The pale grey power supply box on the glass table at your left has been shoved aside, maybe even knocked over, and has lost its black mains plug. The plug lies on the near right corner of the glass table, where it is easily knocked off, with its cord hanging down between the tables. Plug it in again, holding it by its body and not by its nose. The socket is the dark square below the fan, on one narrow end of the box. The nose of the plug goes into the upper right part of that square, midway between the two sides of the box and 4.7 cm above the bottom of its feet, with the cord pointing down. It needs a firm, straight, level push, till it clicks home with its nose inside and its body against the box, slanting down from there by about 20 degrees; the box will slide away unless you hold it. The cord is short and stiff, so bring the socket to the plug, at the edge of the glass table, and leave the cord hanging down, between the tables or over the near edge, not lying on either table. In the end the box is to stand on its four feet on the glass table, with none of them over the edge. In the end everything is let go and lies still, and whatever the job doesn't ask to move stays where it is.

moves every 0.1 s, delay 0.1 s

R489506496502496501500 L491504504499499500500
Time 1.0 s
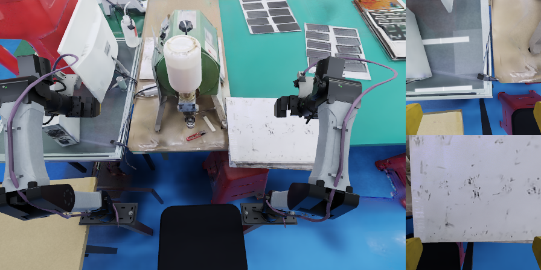C560 R578643356502589545600500495094 L397643358500588547600501497094

R478513493504492501500 L483507508498497500500
R467518489507489502500 L474512513497496499500
R462515489510487502500 L470514517497496499500
R461513491512486503500 L468512520499496500500
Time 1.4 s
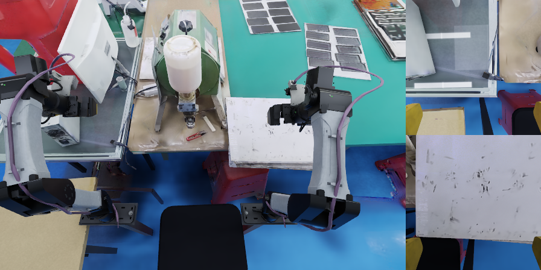C560 R570650351497589546600501505094 L390647360499591542600500503094

R473507498510490503500 L478505517
R473509499510491503500 L478503518502499500500
R470511499510490503500 L475503519502498500500
R462516494510487504500 L468505522501496500500
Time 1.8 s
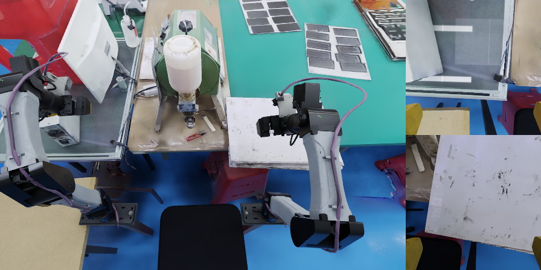C560 R560656348489585551598502518094 L383652363498592538600499507094

R472508496509491504500 L474503518
R472507498510492504500 L475503518502498501500
R469510498510491504500 L473502518502498501500
R462516494510488504500 L467504522501497501500
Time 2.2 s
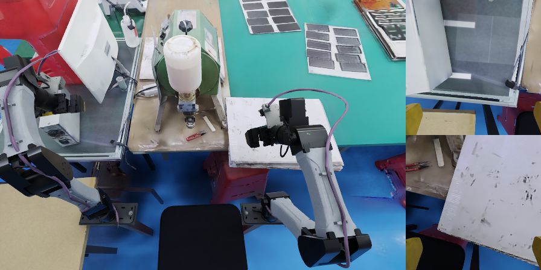C560 R552660345481582554596503529094 L375655366497593535599499512094

R474510497509493503500 L473504519
R475508500510494503500 L473506518500497501500
R472508501511493504500 L471505518500497501500
R466513497511490504500 L464506520500495501500
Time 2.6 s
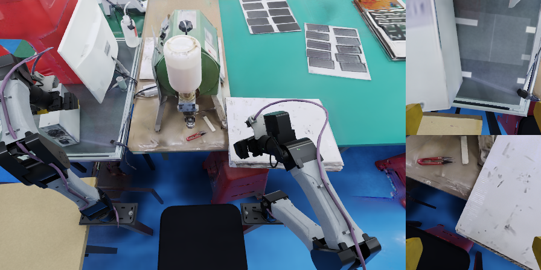C560 R541667341471578556591503542094 L367659371496594533599499516094

R463513497512489504500 L462510519499494501500
R462510500513490505500 L463512517498495500500
R464507502512491505500 L466510516498495501500
R463505504511493507500 L473506512498496501500
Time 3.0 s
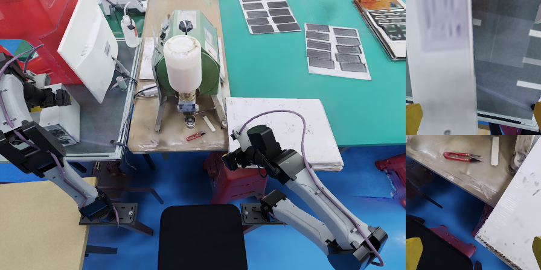C560 R528675335459573554581501559094 L354663378494595531597498523094

R461504505511494508500 L480505506498497501500
R458506505510494508500 L485503503498498501500
R469501506508497507500 L488501501
R468500508508498508500 L491501500
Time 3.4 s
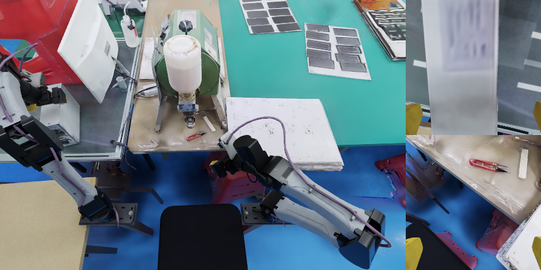C560 R516680333450569553573501568094 L349665380493595530597499525094

R464499508508496509500 L494501499
R456502505509493510500 L495500498
R465498505508495509500 L495500499
R464496507508495509500 L495500499
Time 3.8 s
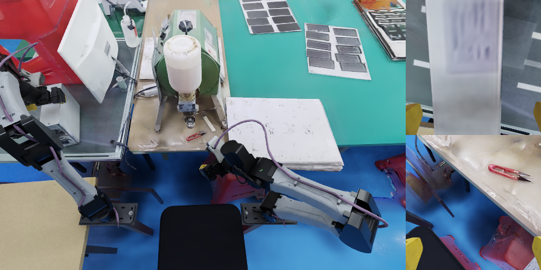C560 R506686332444566550568501574094 L349665380493595530597499525094

R460494509508495510500 L496500499
R453499508508493510500 L497500499
R464497507507494509500 L499500499
R463493508508494510500
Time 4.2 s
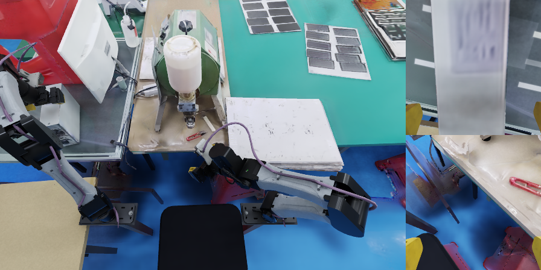C560 R495689333438562548562501578094 L348665380493595529597499526094

R459491510508493511500
R450495509508490510500
R459490507507492509500
R455481510509492511500
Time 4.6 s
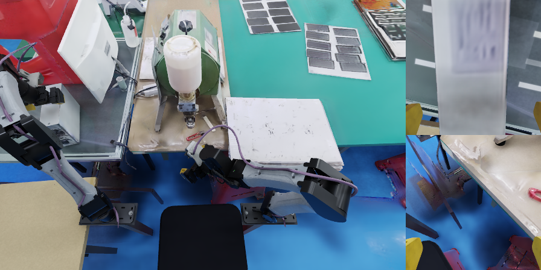C560 R487694334435561546558501581094 L348665380493595529597499526094

R450475514510492513500
R444480516510492512500
R457483511508493510500
R458482511507494510500
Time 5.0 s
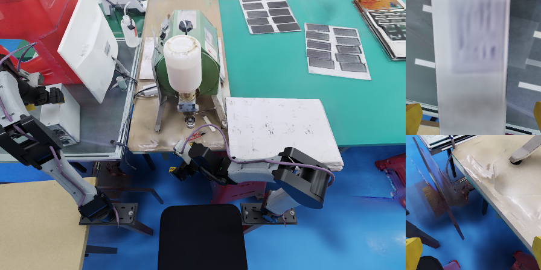C560 R475695337430555544553500585094 L348665380493595529597499526094

R456481514507494510500
R448484518507493510500
R460486512506494508500
R461486511506494508500
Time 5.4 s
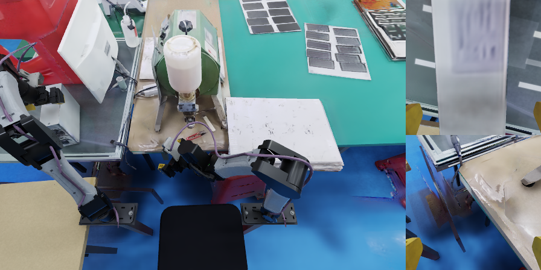C560 R462695342425550543549499587094 L348665380493595529597499526094

R459486512506494508500
R450487516507493509500
R462489511506494507500
R463489510506494507500
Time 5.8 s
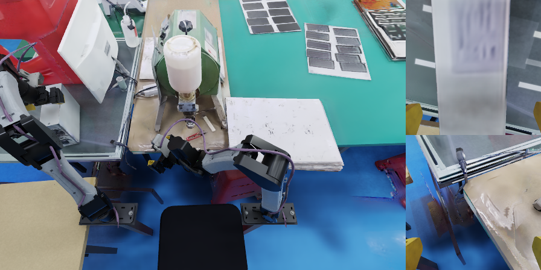C560 R450695346421545541545498589094 L348665380493595529597499526094

R460489512506494507500
R451489516506493508500
R462491510505494506500
R464492509505494506500
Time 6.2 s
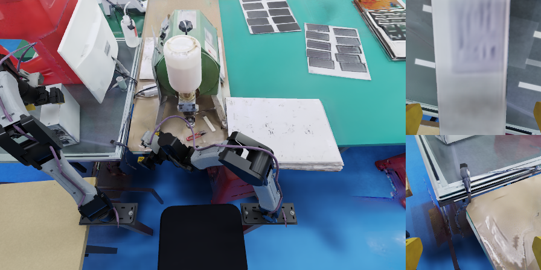C560 R439695350418541539542497591094 L348665380493595529597499526094

R461493511505494506500
R452494514505493506500
R464495509504494505500
R469497507504494504500
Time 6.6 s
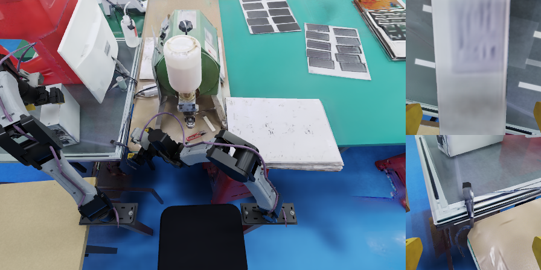C560 R428694355414536537538496592094 L348665380493595529597500526094

R471498506503494503500
R468500508503495503500
R472502506503495502500
R478504504502496501500
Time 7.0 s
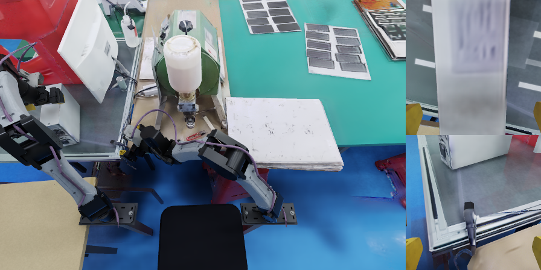C560 R420693357412532535536495593094 L348665380493595529597499526094

R484503501502496500500
R486502501502496500500
R487502501502497501500
R486502501501497501500
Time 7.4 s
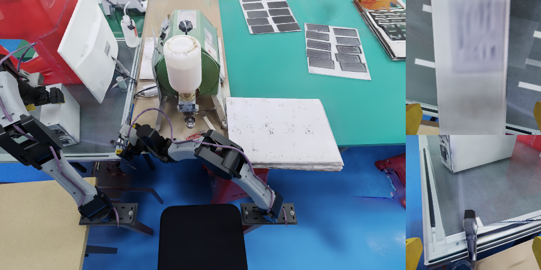C560 R416694358411531534534494594094 L348665380493595529597499526094

R486503501501497501500
R486503501501497501500
R486502501501497501500
R489502500501497501500
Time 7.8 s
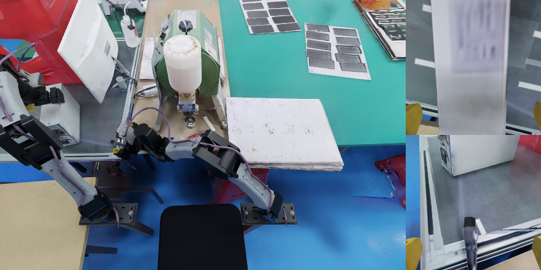C560 R413694359411530533533494594094 L348665380493595529597499526094

R492503499
R495503498
R495502498
R495502498
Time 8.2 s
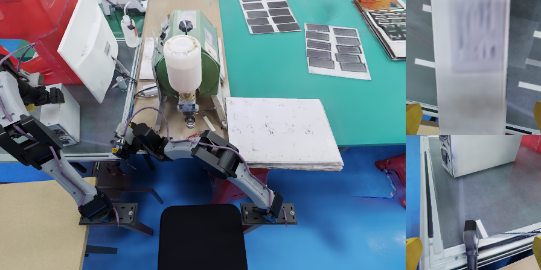C560 R412694359410530532532494595094 L348665380493595529597499526094

R495502499
R496502499
R497500499
R498498499
R498497499
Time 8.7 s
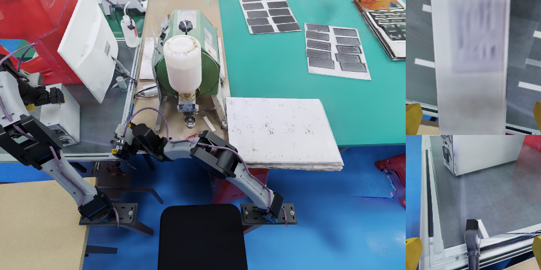C560 R411695359410530531530493595094 L348665380493595529597499526094

R499498499
hold
hold
hold
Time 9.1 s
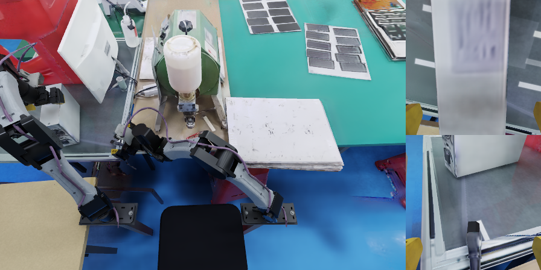C560 R411695359410530531530493595094 L348665380493595529597499526094

hold
R496505502500499500460 L497511504
R491511504500498500460 L494522507499502500500
R487516506500497500469 L494530510
R488518506499497500490 L493530512
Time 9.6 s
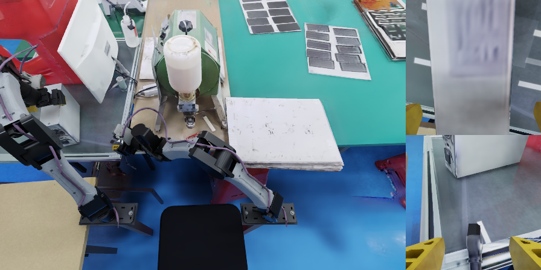C560 R409696359409529530529493595052 L348669380493596528597499525094

R493514504499498500495 L494525511
R496509504 L495522511
R498505504 L496520511
R498502505 L497521510
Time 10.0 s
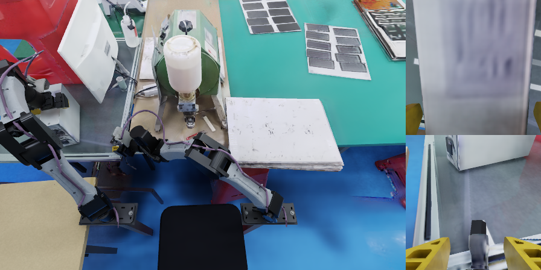C560 R406702360409530527527494596045 L346675382493596528597499525094

R498502504 L498520509
R499505504 L499515508
R499507505 L500511506
R499507504 L501508505
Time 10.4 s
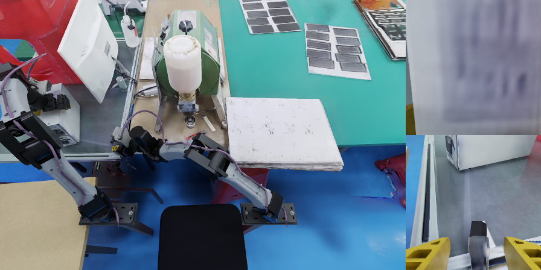C560 R405703360408530527527494596045 L345679383493595529597500525094

R499507504 L501508504
R499506504 L502508503
R499504504 L502508503
R500501504 L501507502
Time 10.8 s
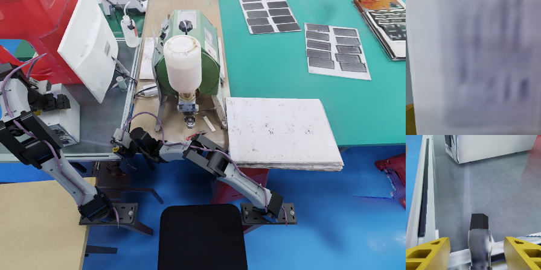C560 R405706360409530527527494596045 L345679384493595529597500525094

R500501503 L500504501
R501501503
R501501503
R501501503
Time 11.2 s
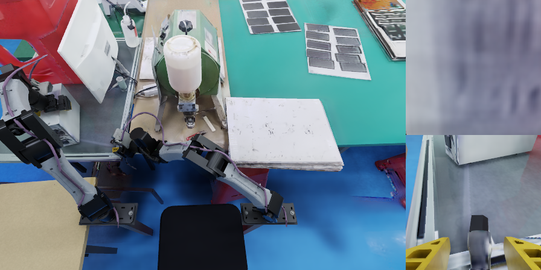C560 R404706360408529527527494596045 L345681384493596528597499525094

R501501503
R501501502
R500501501
R500501501
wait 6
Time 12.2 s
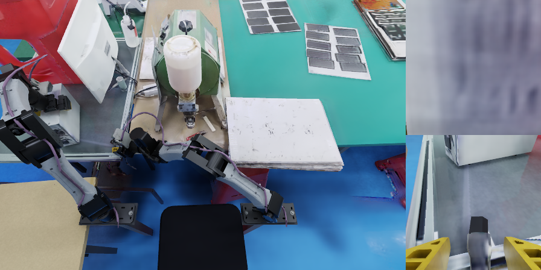C560 R404706361408529527527494596045 L345681384493596528597500524094

hold
hold
R501502500500499499460 L501500500500500500460
R501501500500500499460 L500500499500500500460
R500501499500499499476 L501500500500500500460
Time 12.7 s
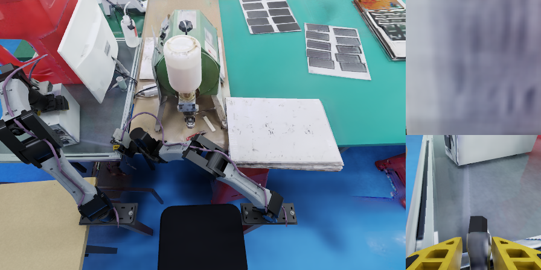C560 R404706361408529527527494596022 L345681384493596528597500524074

R500500499500499499481 L499500499500499500460
R500500500500500500481 L499500499500499500460
R500501499500500500481 L499500499500499500460
R500493499 L500494499
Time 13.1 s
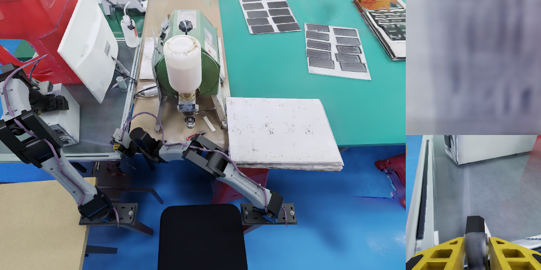C560 R404706360408529527526494596019 L345681384493596528597500524073

R500486500 L500487500
R501480500 L500481500
R501473500 L500475499
R501473500 L500476499
R500474499 L500478501504500501490
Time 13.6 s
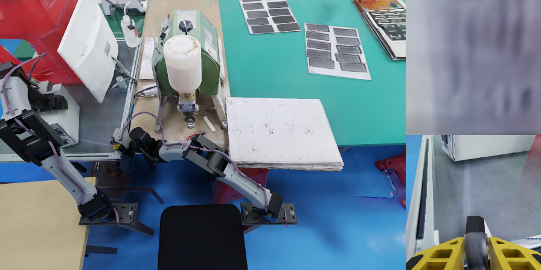C560 R404706360409531527526494596019 L345680383495597524597499524073

R500473500 L499479504506500502490
R500473500 L498480507507500502490
R500473501 L497479508508500503490
R500473500 L497479509508500503490
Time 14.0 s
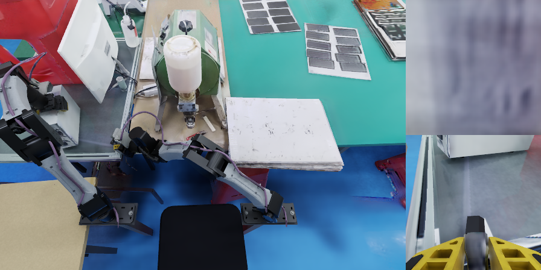C560 R405706360409532526526495596019 L346679382496597522597499524073

R499474501501500503490 L498481508507500503490
R499475502502500504490 L498482508507500502490
R498482501502500503490 L499486506506500502490
R499491500 L500489504505500501490
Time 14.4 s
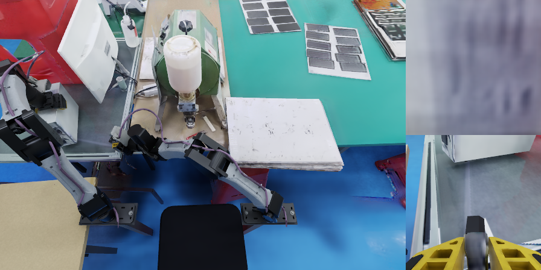C560 R405701360409532526526495596019 L345677384494597525597499524073

R498494501 L501491503504500501490
R499494502 L500491501503500501490
R499494501 L501492500
R498494501 L500495500
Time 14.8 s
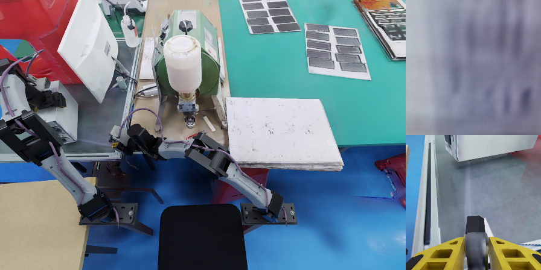C560 R405701360409532526526495596019 L345676384494596527597499524073

R498494501
R499494501
R499494501 L500503500
R498494501 L500503500
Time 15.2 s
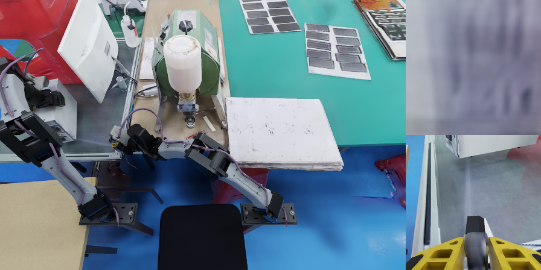C560 R405701360409532526526494596019 L345674384493596529597500524073

R499494500 L500503500
R499495500 L500503500
R499495501 L500503500
R499495501 L500503500
R499496500 L500503500
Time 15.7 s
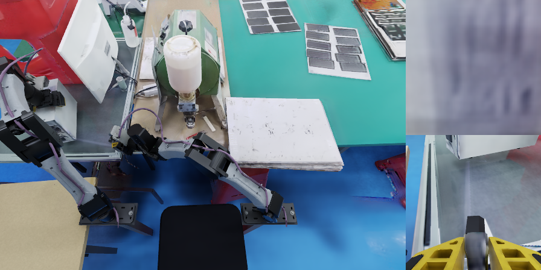C560 R405701360409532526526494596019 L345674384493596529597500524073

R499496500 L500503499
R499496500 L500503499
R499497501 L500503499
R499497500 L500503499
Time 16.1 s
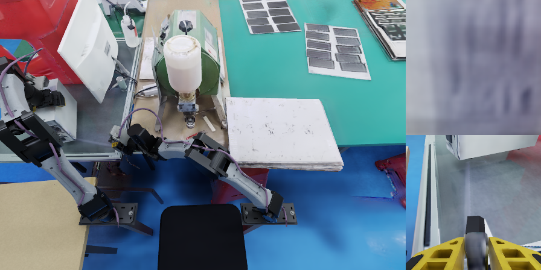C560 R404701360409531526526494596019 L345674384493596529597500524073

R499497500 L500502499
R499497500
R500497501
R500498501
R500498501
R499498500
R499498500
R499498500
R500498500
R500498501
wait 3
R502496497498501503490 L502501498499496500490
R504494495496501505490 L503501497499492500490
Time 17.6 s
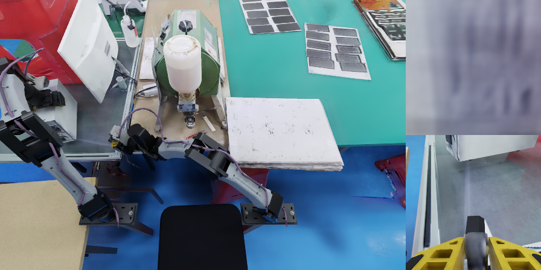C560 R404700360409531526526494596019 L345674384493596529597500524073

R507492493494501507490 L505501494499486500490
R510493491492502507490 L506498491500481501490
R509496490491502507490 L507492490501476503490
R509503488490501506490 L507485490503473504490
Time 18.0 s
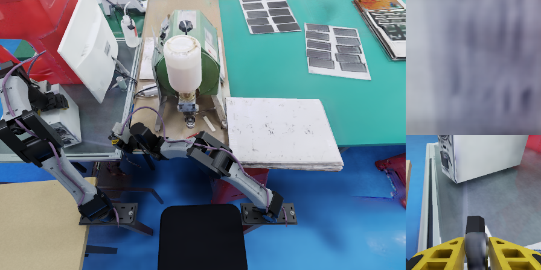C560 R407693360407523528529499596019 L348679381493597522592497538073

R506514489491500502490 L505482490504471505490
R505522490492500499490 L503483490504470506490
R503525491493499497490 L502487489502469505490
R503526491493499496490 L502490488501469505490
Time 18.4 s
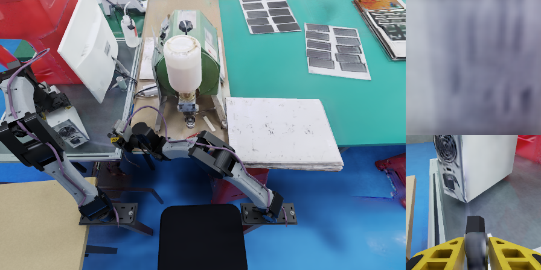C560 R407690360406519529530504595019 L353676379487597521580498560073

R503526491494499496490 L502492487501468505490
R503526491494499496490 L502492484500468505490
R503526491494499495490 L502491484500468506490
R502525492495499494490 L501490484500468506490
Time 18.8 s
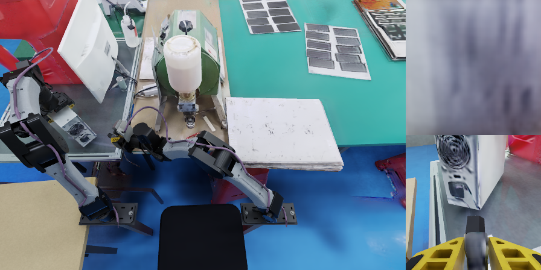C560 R408690360406518529530505595019 L356677377482597517563498578073

R501523493495499494490 L503492481499469506490
R500520493497498495490 L504493479498470506490
R500518494497499495490 L510495476497478506490
R500517496498499495490 L513496476497485506490
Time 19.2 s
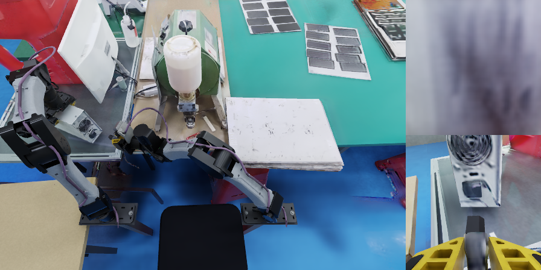C560 R408693359406520528530508595019 L360677375478597512539497592073

R501514498499499496490 L513496476497491506490
R501511500 L509495480497494507490
R501508502 L505495484498495507490
R501507503 L501496486497496508490
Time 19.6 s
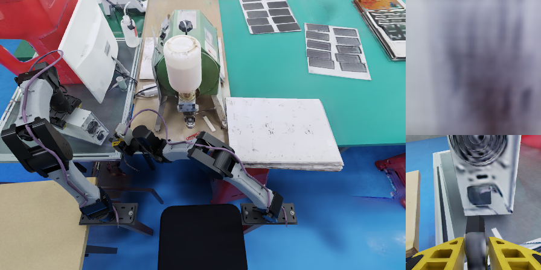C560 R408694357406523526528508596019 L367677371479597510534498594073

R501506503 L500497487497496508490
R501506504 L499497488498497508490
R501506504 L498497488498497508490
R501506503 L498496488498497508490
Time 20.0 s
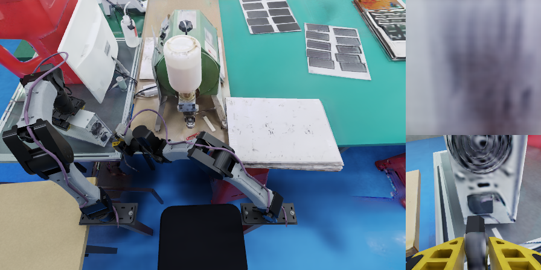C560 R408695357406523526528508596019 L371678370479597510533498594073

R501504503 L496495489498497508490
R501501503 L494495490498497508490
R501498503 L492494491497498508490
R501498503 L490495491497498508490
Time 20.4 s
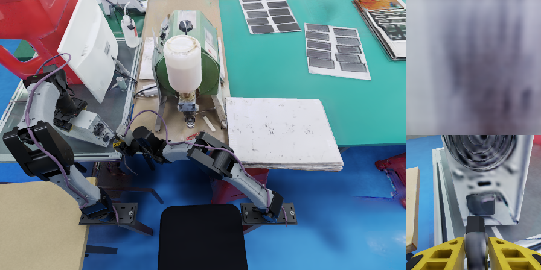C560 R408696357406524526528508596019 L372678370478597510533497594073

R501498503 L490495491497498508490
R501498503 L490495491497498508490
R501498502 L491495491497498507490
R500498502 L493496492498498506490
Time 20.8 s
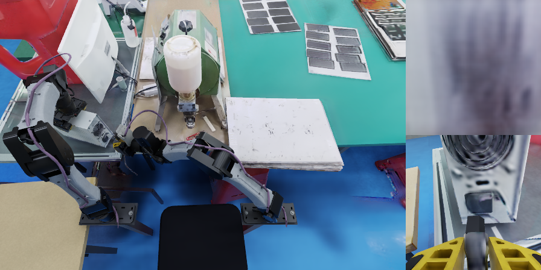C560 R408696357406524526528508596019 L371678369476597510532499595073

R500498501 L495498493498499504490
R500498501 L497500495497500502490
R500498501 L499501497
R500498501
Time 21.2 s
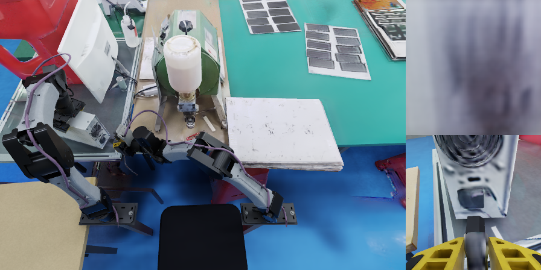C560 R408696357406524526528508596019 L370676367472596508531501595073

R500498500
R500498500 L500501502
R500498500 L500501502
R500498500 L500501502
L500501502
R500498500 L500501502
L500501502
L500501502
L503503501500500499490
L505504500500500498490
L507506499499500497490
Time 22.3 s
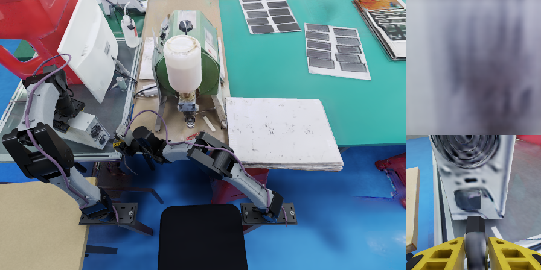C560 R408696357406524526528508596019 L370676367472596507531502595073

L508507498499500496490
L510509497499499495490
L512511496498499495490
L511511496498499495490
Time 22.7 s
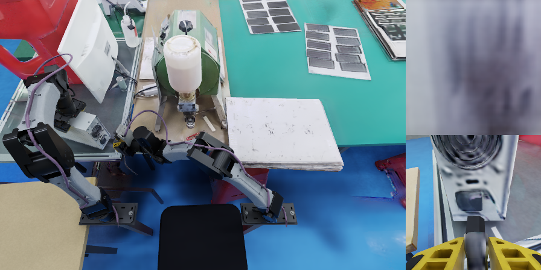C560 R408696357406524526528508596019 L371676367472596507532502595073

L510511495498499495490
L507510495498499495490
L506510494498499495490
L506509495498499495490
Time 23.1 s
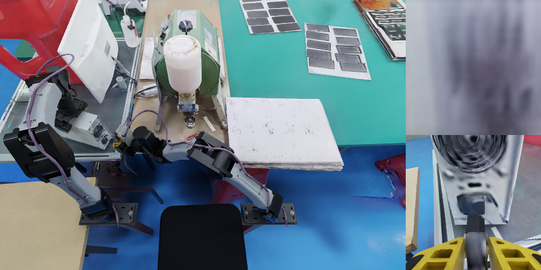C560 R408696357406524526528508596019 L372677368473596507532502595073

L506509495498499496490
L505507496499499496490
L503505497
L502502499
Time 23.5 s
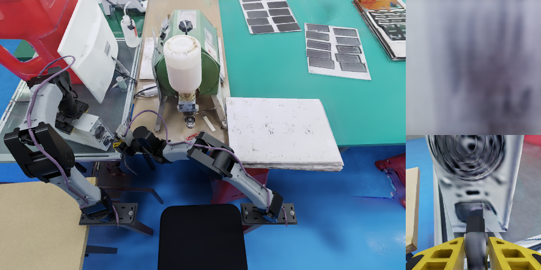C560 R408696357406524526528508596019 L374679367476597506532502595073

hold
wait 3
L502495499501500503490
L505492497502499506490
L503492497502499506490
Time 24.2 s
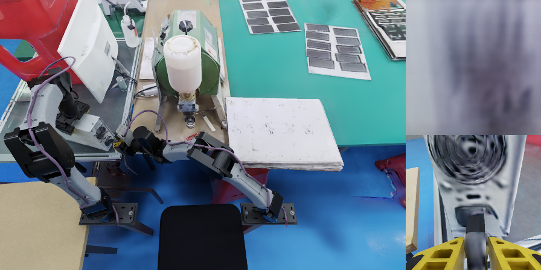C560 R408696357406524526528508596019 L374680366477597506531502595073

L501492497502499505490
L497491497502499504490
L496492497502499504490
L495492498502499504490
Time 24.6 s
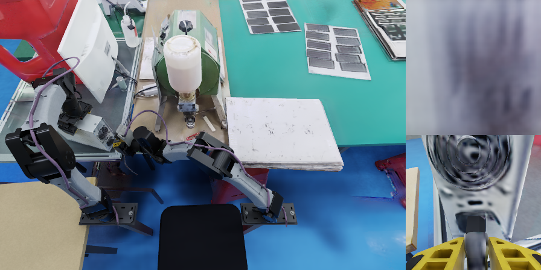C560 R408696357406524526528508596019 L376680366475597506532502595073

L495492498502499504490
L495492498501499504490
L496494499501500503490
L497497499
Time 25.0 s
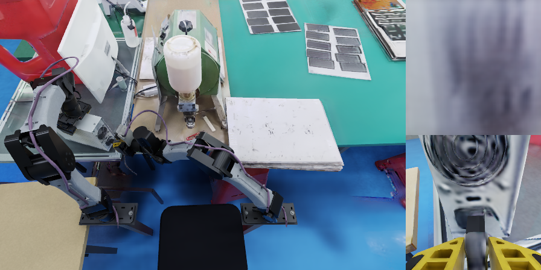C560 R408696357406524526528508596019 L376678366473596507531502595073

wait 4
L502500500
L504501499
L506501498
L507501497
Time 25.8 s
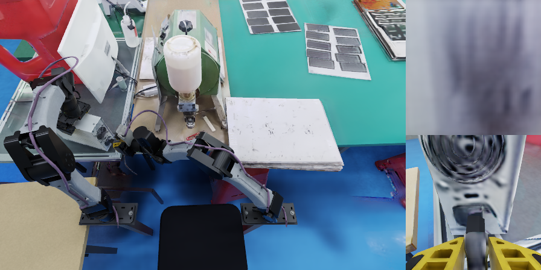C560 R408696357406524526528508596019 L376678365472596507531502595073

L509500498
L508500498
L506500498
L505501497
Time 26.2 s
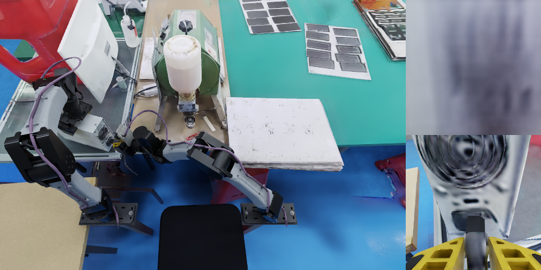C560 R408696357406524526528508596019 L377677365471595508531502595073

L504501497
L504501498
L504501498
L504502498
L504502498
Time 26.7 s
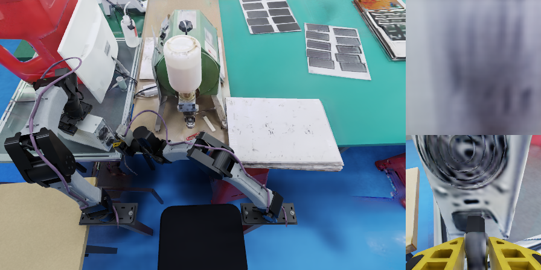C560 R408696357406524526528508596019 L377677365470595508531502595073

L503501498
L502501498
L501501499
hold
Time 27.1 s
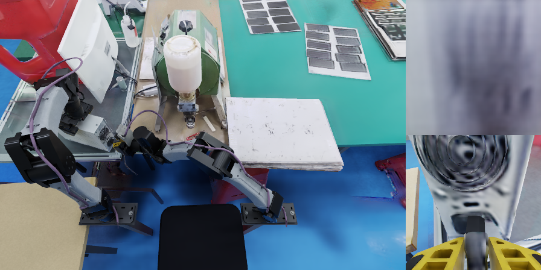C560 R408696357406523526528508596019 L378677365471595508531502595073

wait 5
L502501499
hold
hold
R500504500 L501506499
R500508500 L500511500
R500510500 L498513500
R500511500 L495513502
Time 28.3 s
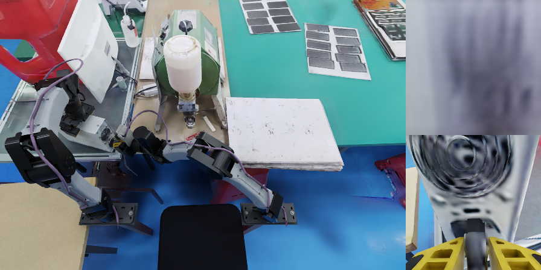C560 R408697357407525526528508596019 L380679364474596507531501595073

R495508502 L496510502500499502490
R491506504 L499509502499500501490
R487505505 L503510501498500500490
R484504507 L506511499498500498490
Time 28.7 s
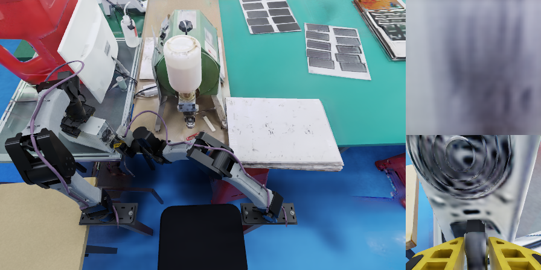C560 R407698357407525525528507596019 L379680364473596508531501595073

R484503507500501503490 L510512497497500496490
R484502506500501504490 L515512495496500494490
R485501504500501505490 L516512493495500493490
R486500503499501506490 L517513492495500493490
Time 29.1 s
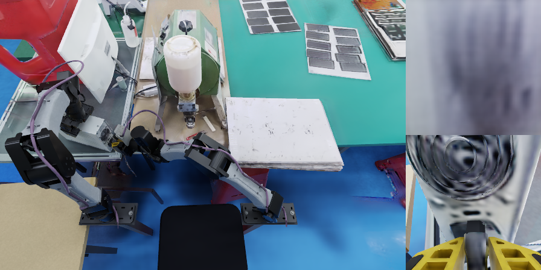C560 R405699359406524526528506596019 L377680366470595510530500595073

R488500502499501505490 L519513491494500492490
R490500501499502505490 L520514490494501491490
R491500500499502504490 L517513491494501491490
R491500500499502504490 L514513492494501492490
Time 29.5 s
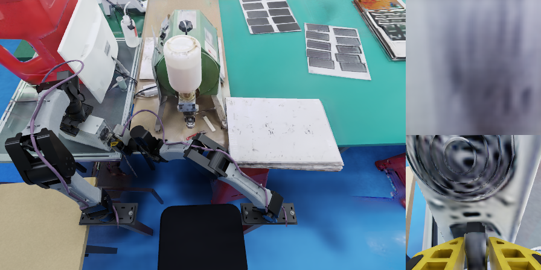C560 R404699360406523525527506596019 L377680366469595510530500595073

R492500501498502504490 L510511494495500494490
R492500501498502504490 L507511495495500494490
R492500501499502504490 L505510496495500495490
R492500501499502504490 L504510496496500495490
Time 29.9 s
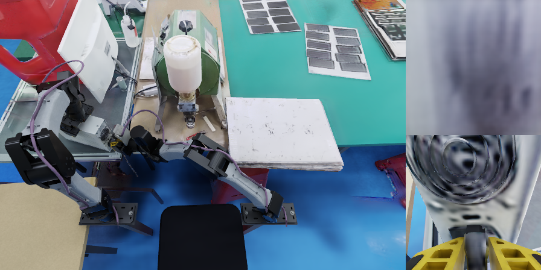C560 R404699359406523525527506596019 L377680365470595510530500595073

R492500501498502504490 L505510496496500495490
R492500501498502504490 L506510497496500495490
R494500501498502503490 L507510497495500495490
R495500501498503503490 L508510497495501495490
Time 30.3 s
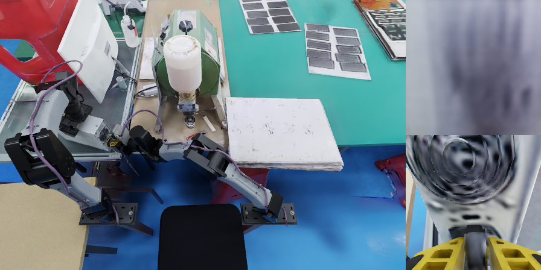C560 R403699359406522525527506596019 L376680365470595510530499595073

R495501501498503503490 L507509497496500496490
R495500501498503503490 L507509497496500496490
R495500501499503503490 L507509496496500496490
R495500501499503503490 L507509496496500496490
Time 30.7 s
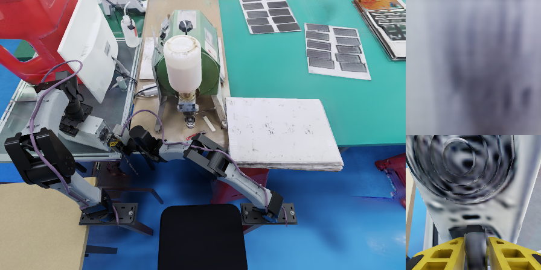C560 R403699359406522525527506596019 L376680366470595509530500595073

R495500501499502503490 L507508496496500496490
R495500501499502503490 L506508496497500496490
R495500501499502503490 L507508496497500497490
R495501500499502503490 L507508496497500497490
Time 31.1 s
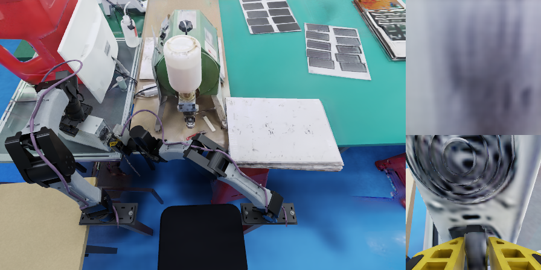C560 R403699360406522525527506596019 L376680366470595509530500595073

R495501500499502503490 L506508496497500497490
R495501501499502503490 L506508496497500497490
R495501501499502503490 L507508496497500497490
R495501500499502503490 L507508496497500497490
R495501500499502503490 L506508496497500497490
R495501501499502503490 L506508496497500497490
R497500500499501502540 L503504498499500498522
R500500500500500500540 L500500500500500500522
R500501500500500500532 L498500501500500501520
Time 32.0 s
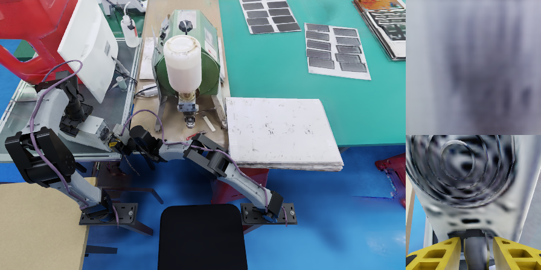C560 R403699360406522526529507596056 L380681364476597506530501595093

R500503498 L489497506503500506500
R506499495 L485496508504499507500
R511494492 L484496509504499508500
R518489490 L488484508504499508500
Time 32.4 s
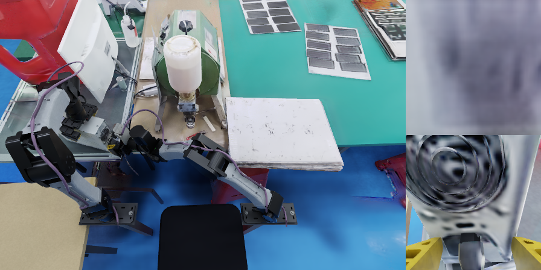C560 R404699360406522527529507596059 L381682363479598505531501595093

R521482490 L491472507504499509500
R528469489 L495460505504499508500
R534463487 L497454502504499508500
R536464486 L497457497502499508500
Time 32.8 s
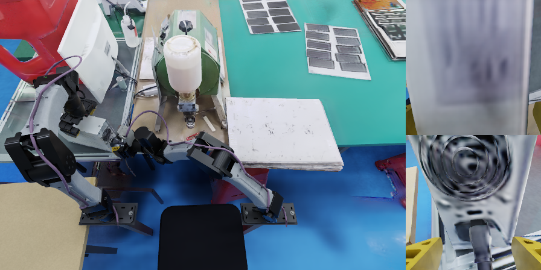C560 R412695356406523526529507596059 L383672365478597509531498595093

R535467487 L497461494500499508500
R524480493 L493475495500499508500
R515493496 L489486497499498508500
R507503498500498498500 L486496498499498508500
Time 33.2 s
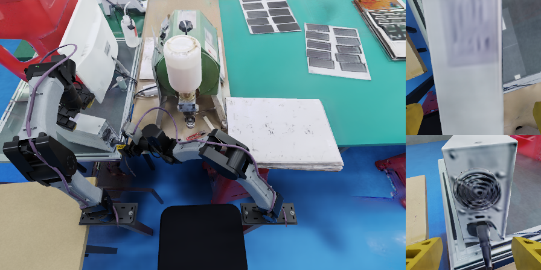C560 R419684354406519527528507596059 L386664363478597508531499595093

R507509497499498496500 L486496502501498508500
R507509497499498496500 L485494505503499509500
R507509497499498496500 L485494506503499509500
R506507498499498497500 L487494506503499508500
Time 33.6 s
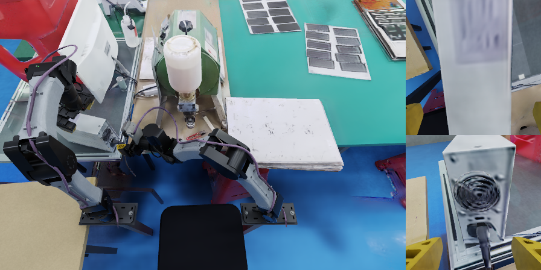C560 R419686354406520526528507596059 L385664362477597506531501595093

R504502499 L489495506503500506500
R502499499 L493496505503500504500
R500498499 L496498504502500502500
R500499499 L499498502
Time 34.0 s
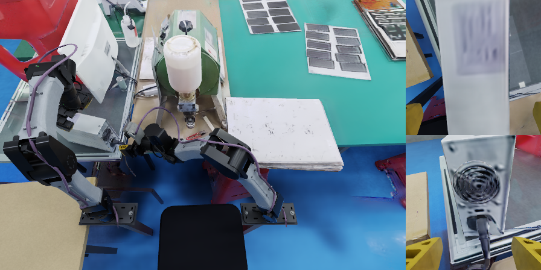C560 R420686353405522525527507596059 L383663364471596508530501595093

R500502499
R500502499
hold
hold
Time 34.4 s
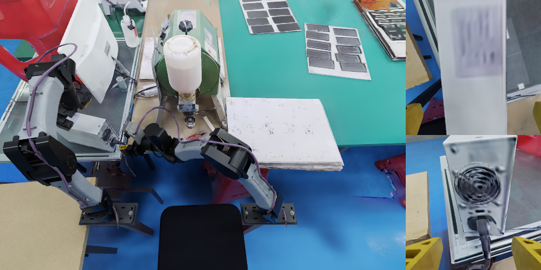C560 R420686353406522524526507596059 L383663364471595509530500595093

hold
hold
hold
hold
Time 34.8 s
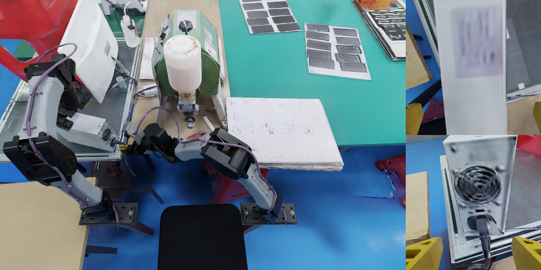C560 R420686353406522524526507596059 L383663364471595509530501595093

hold
hold
hold
hold
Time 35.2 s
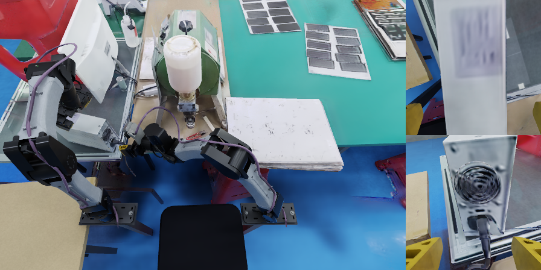C560 R420686353406522524526507596059 L383663364471595509530501595093

hold
hold
hold
hold
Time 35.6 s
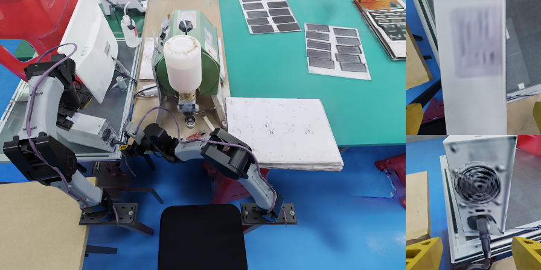C560 R420686353406522524526507596059 L383663364471595509530501595093

done
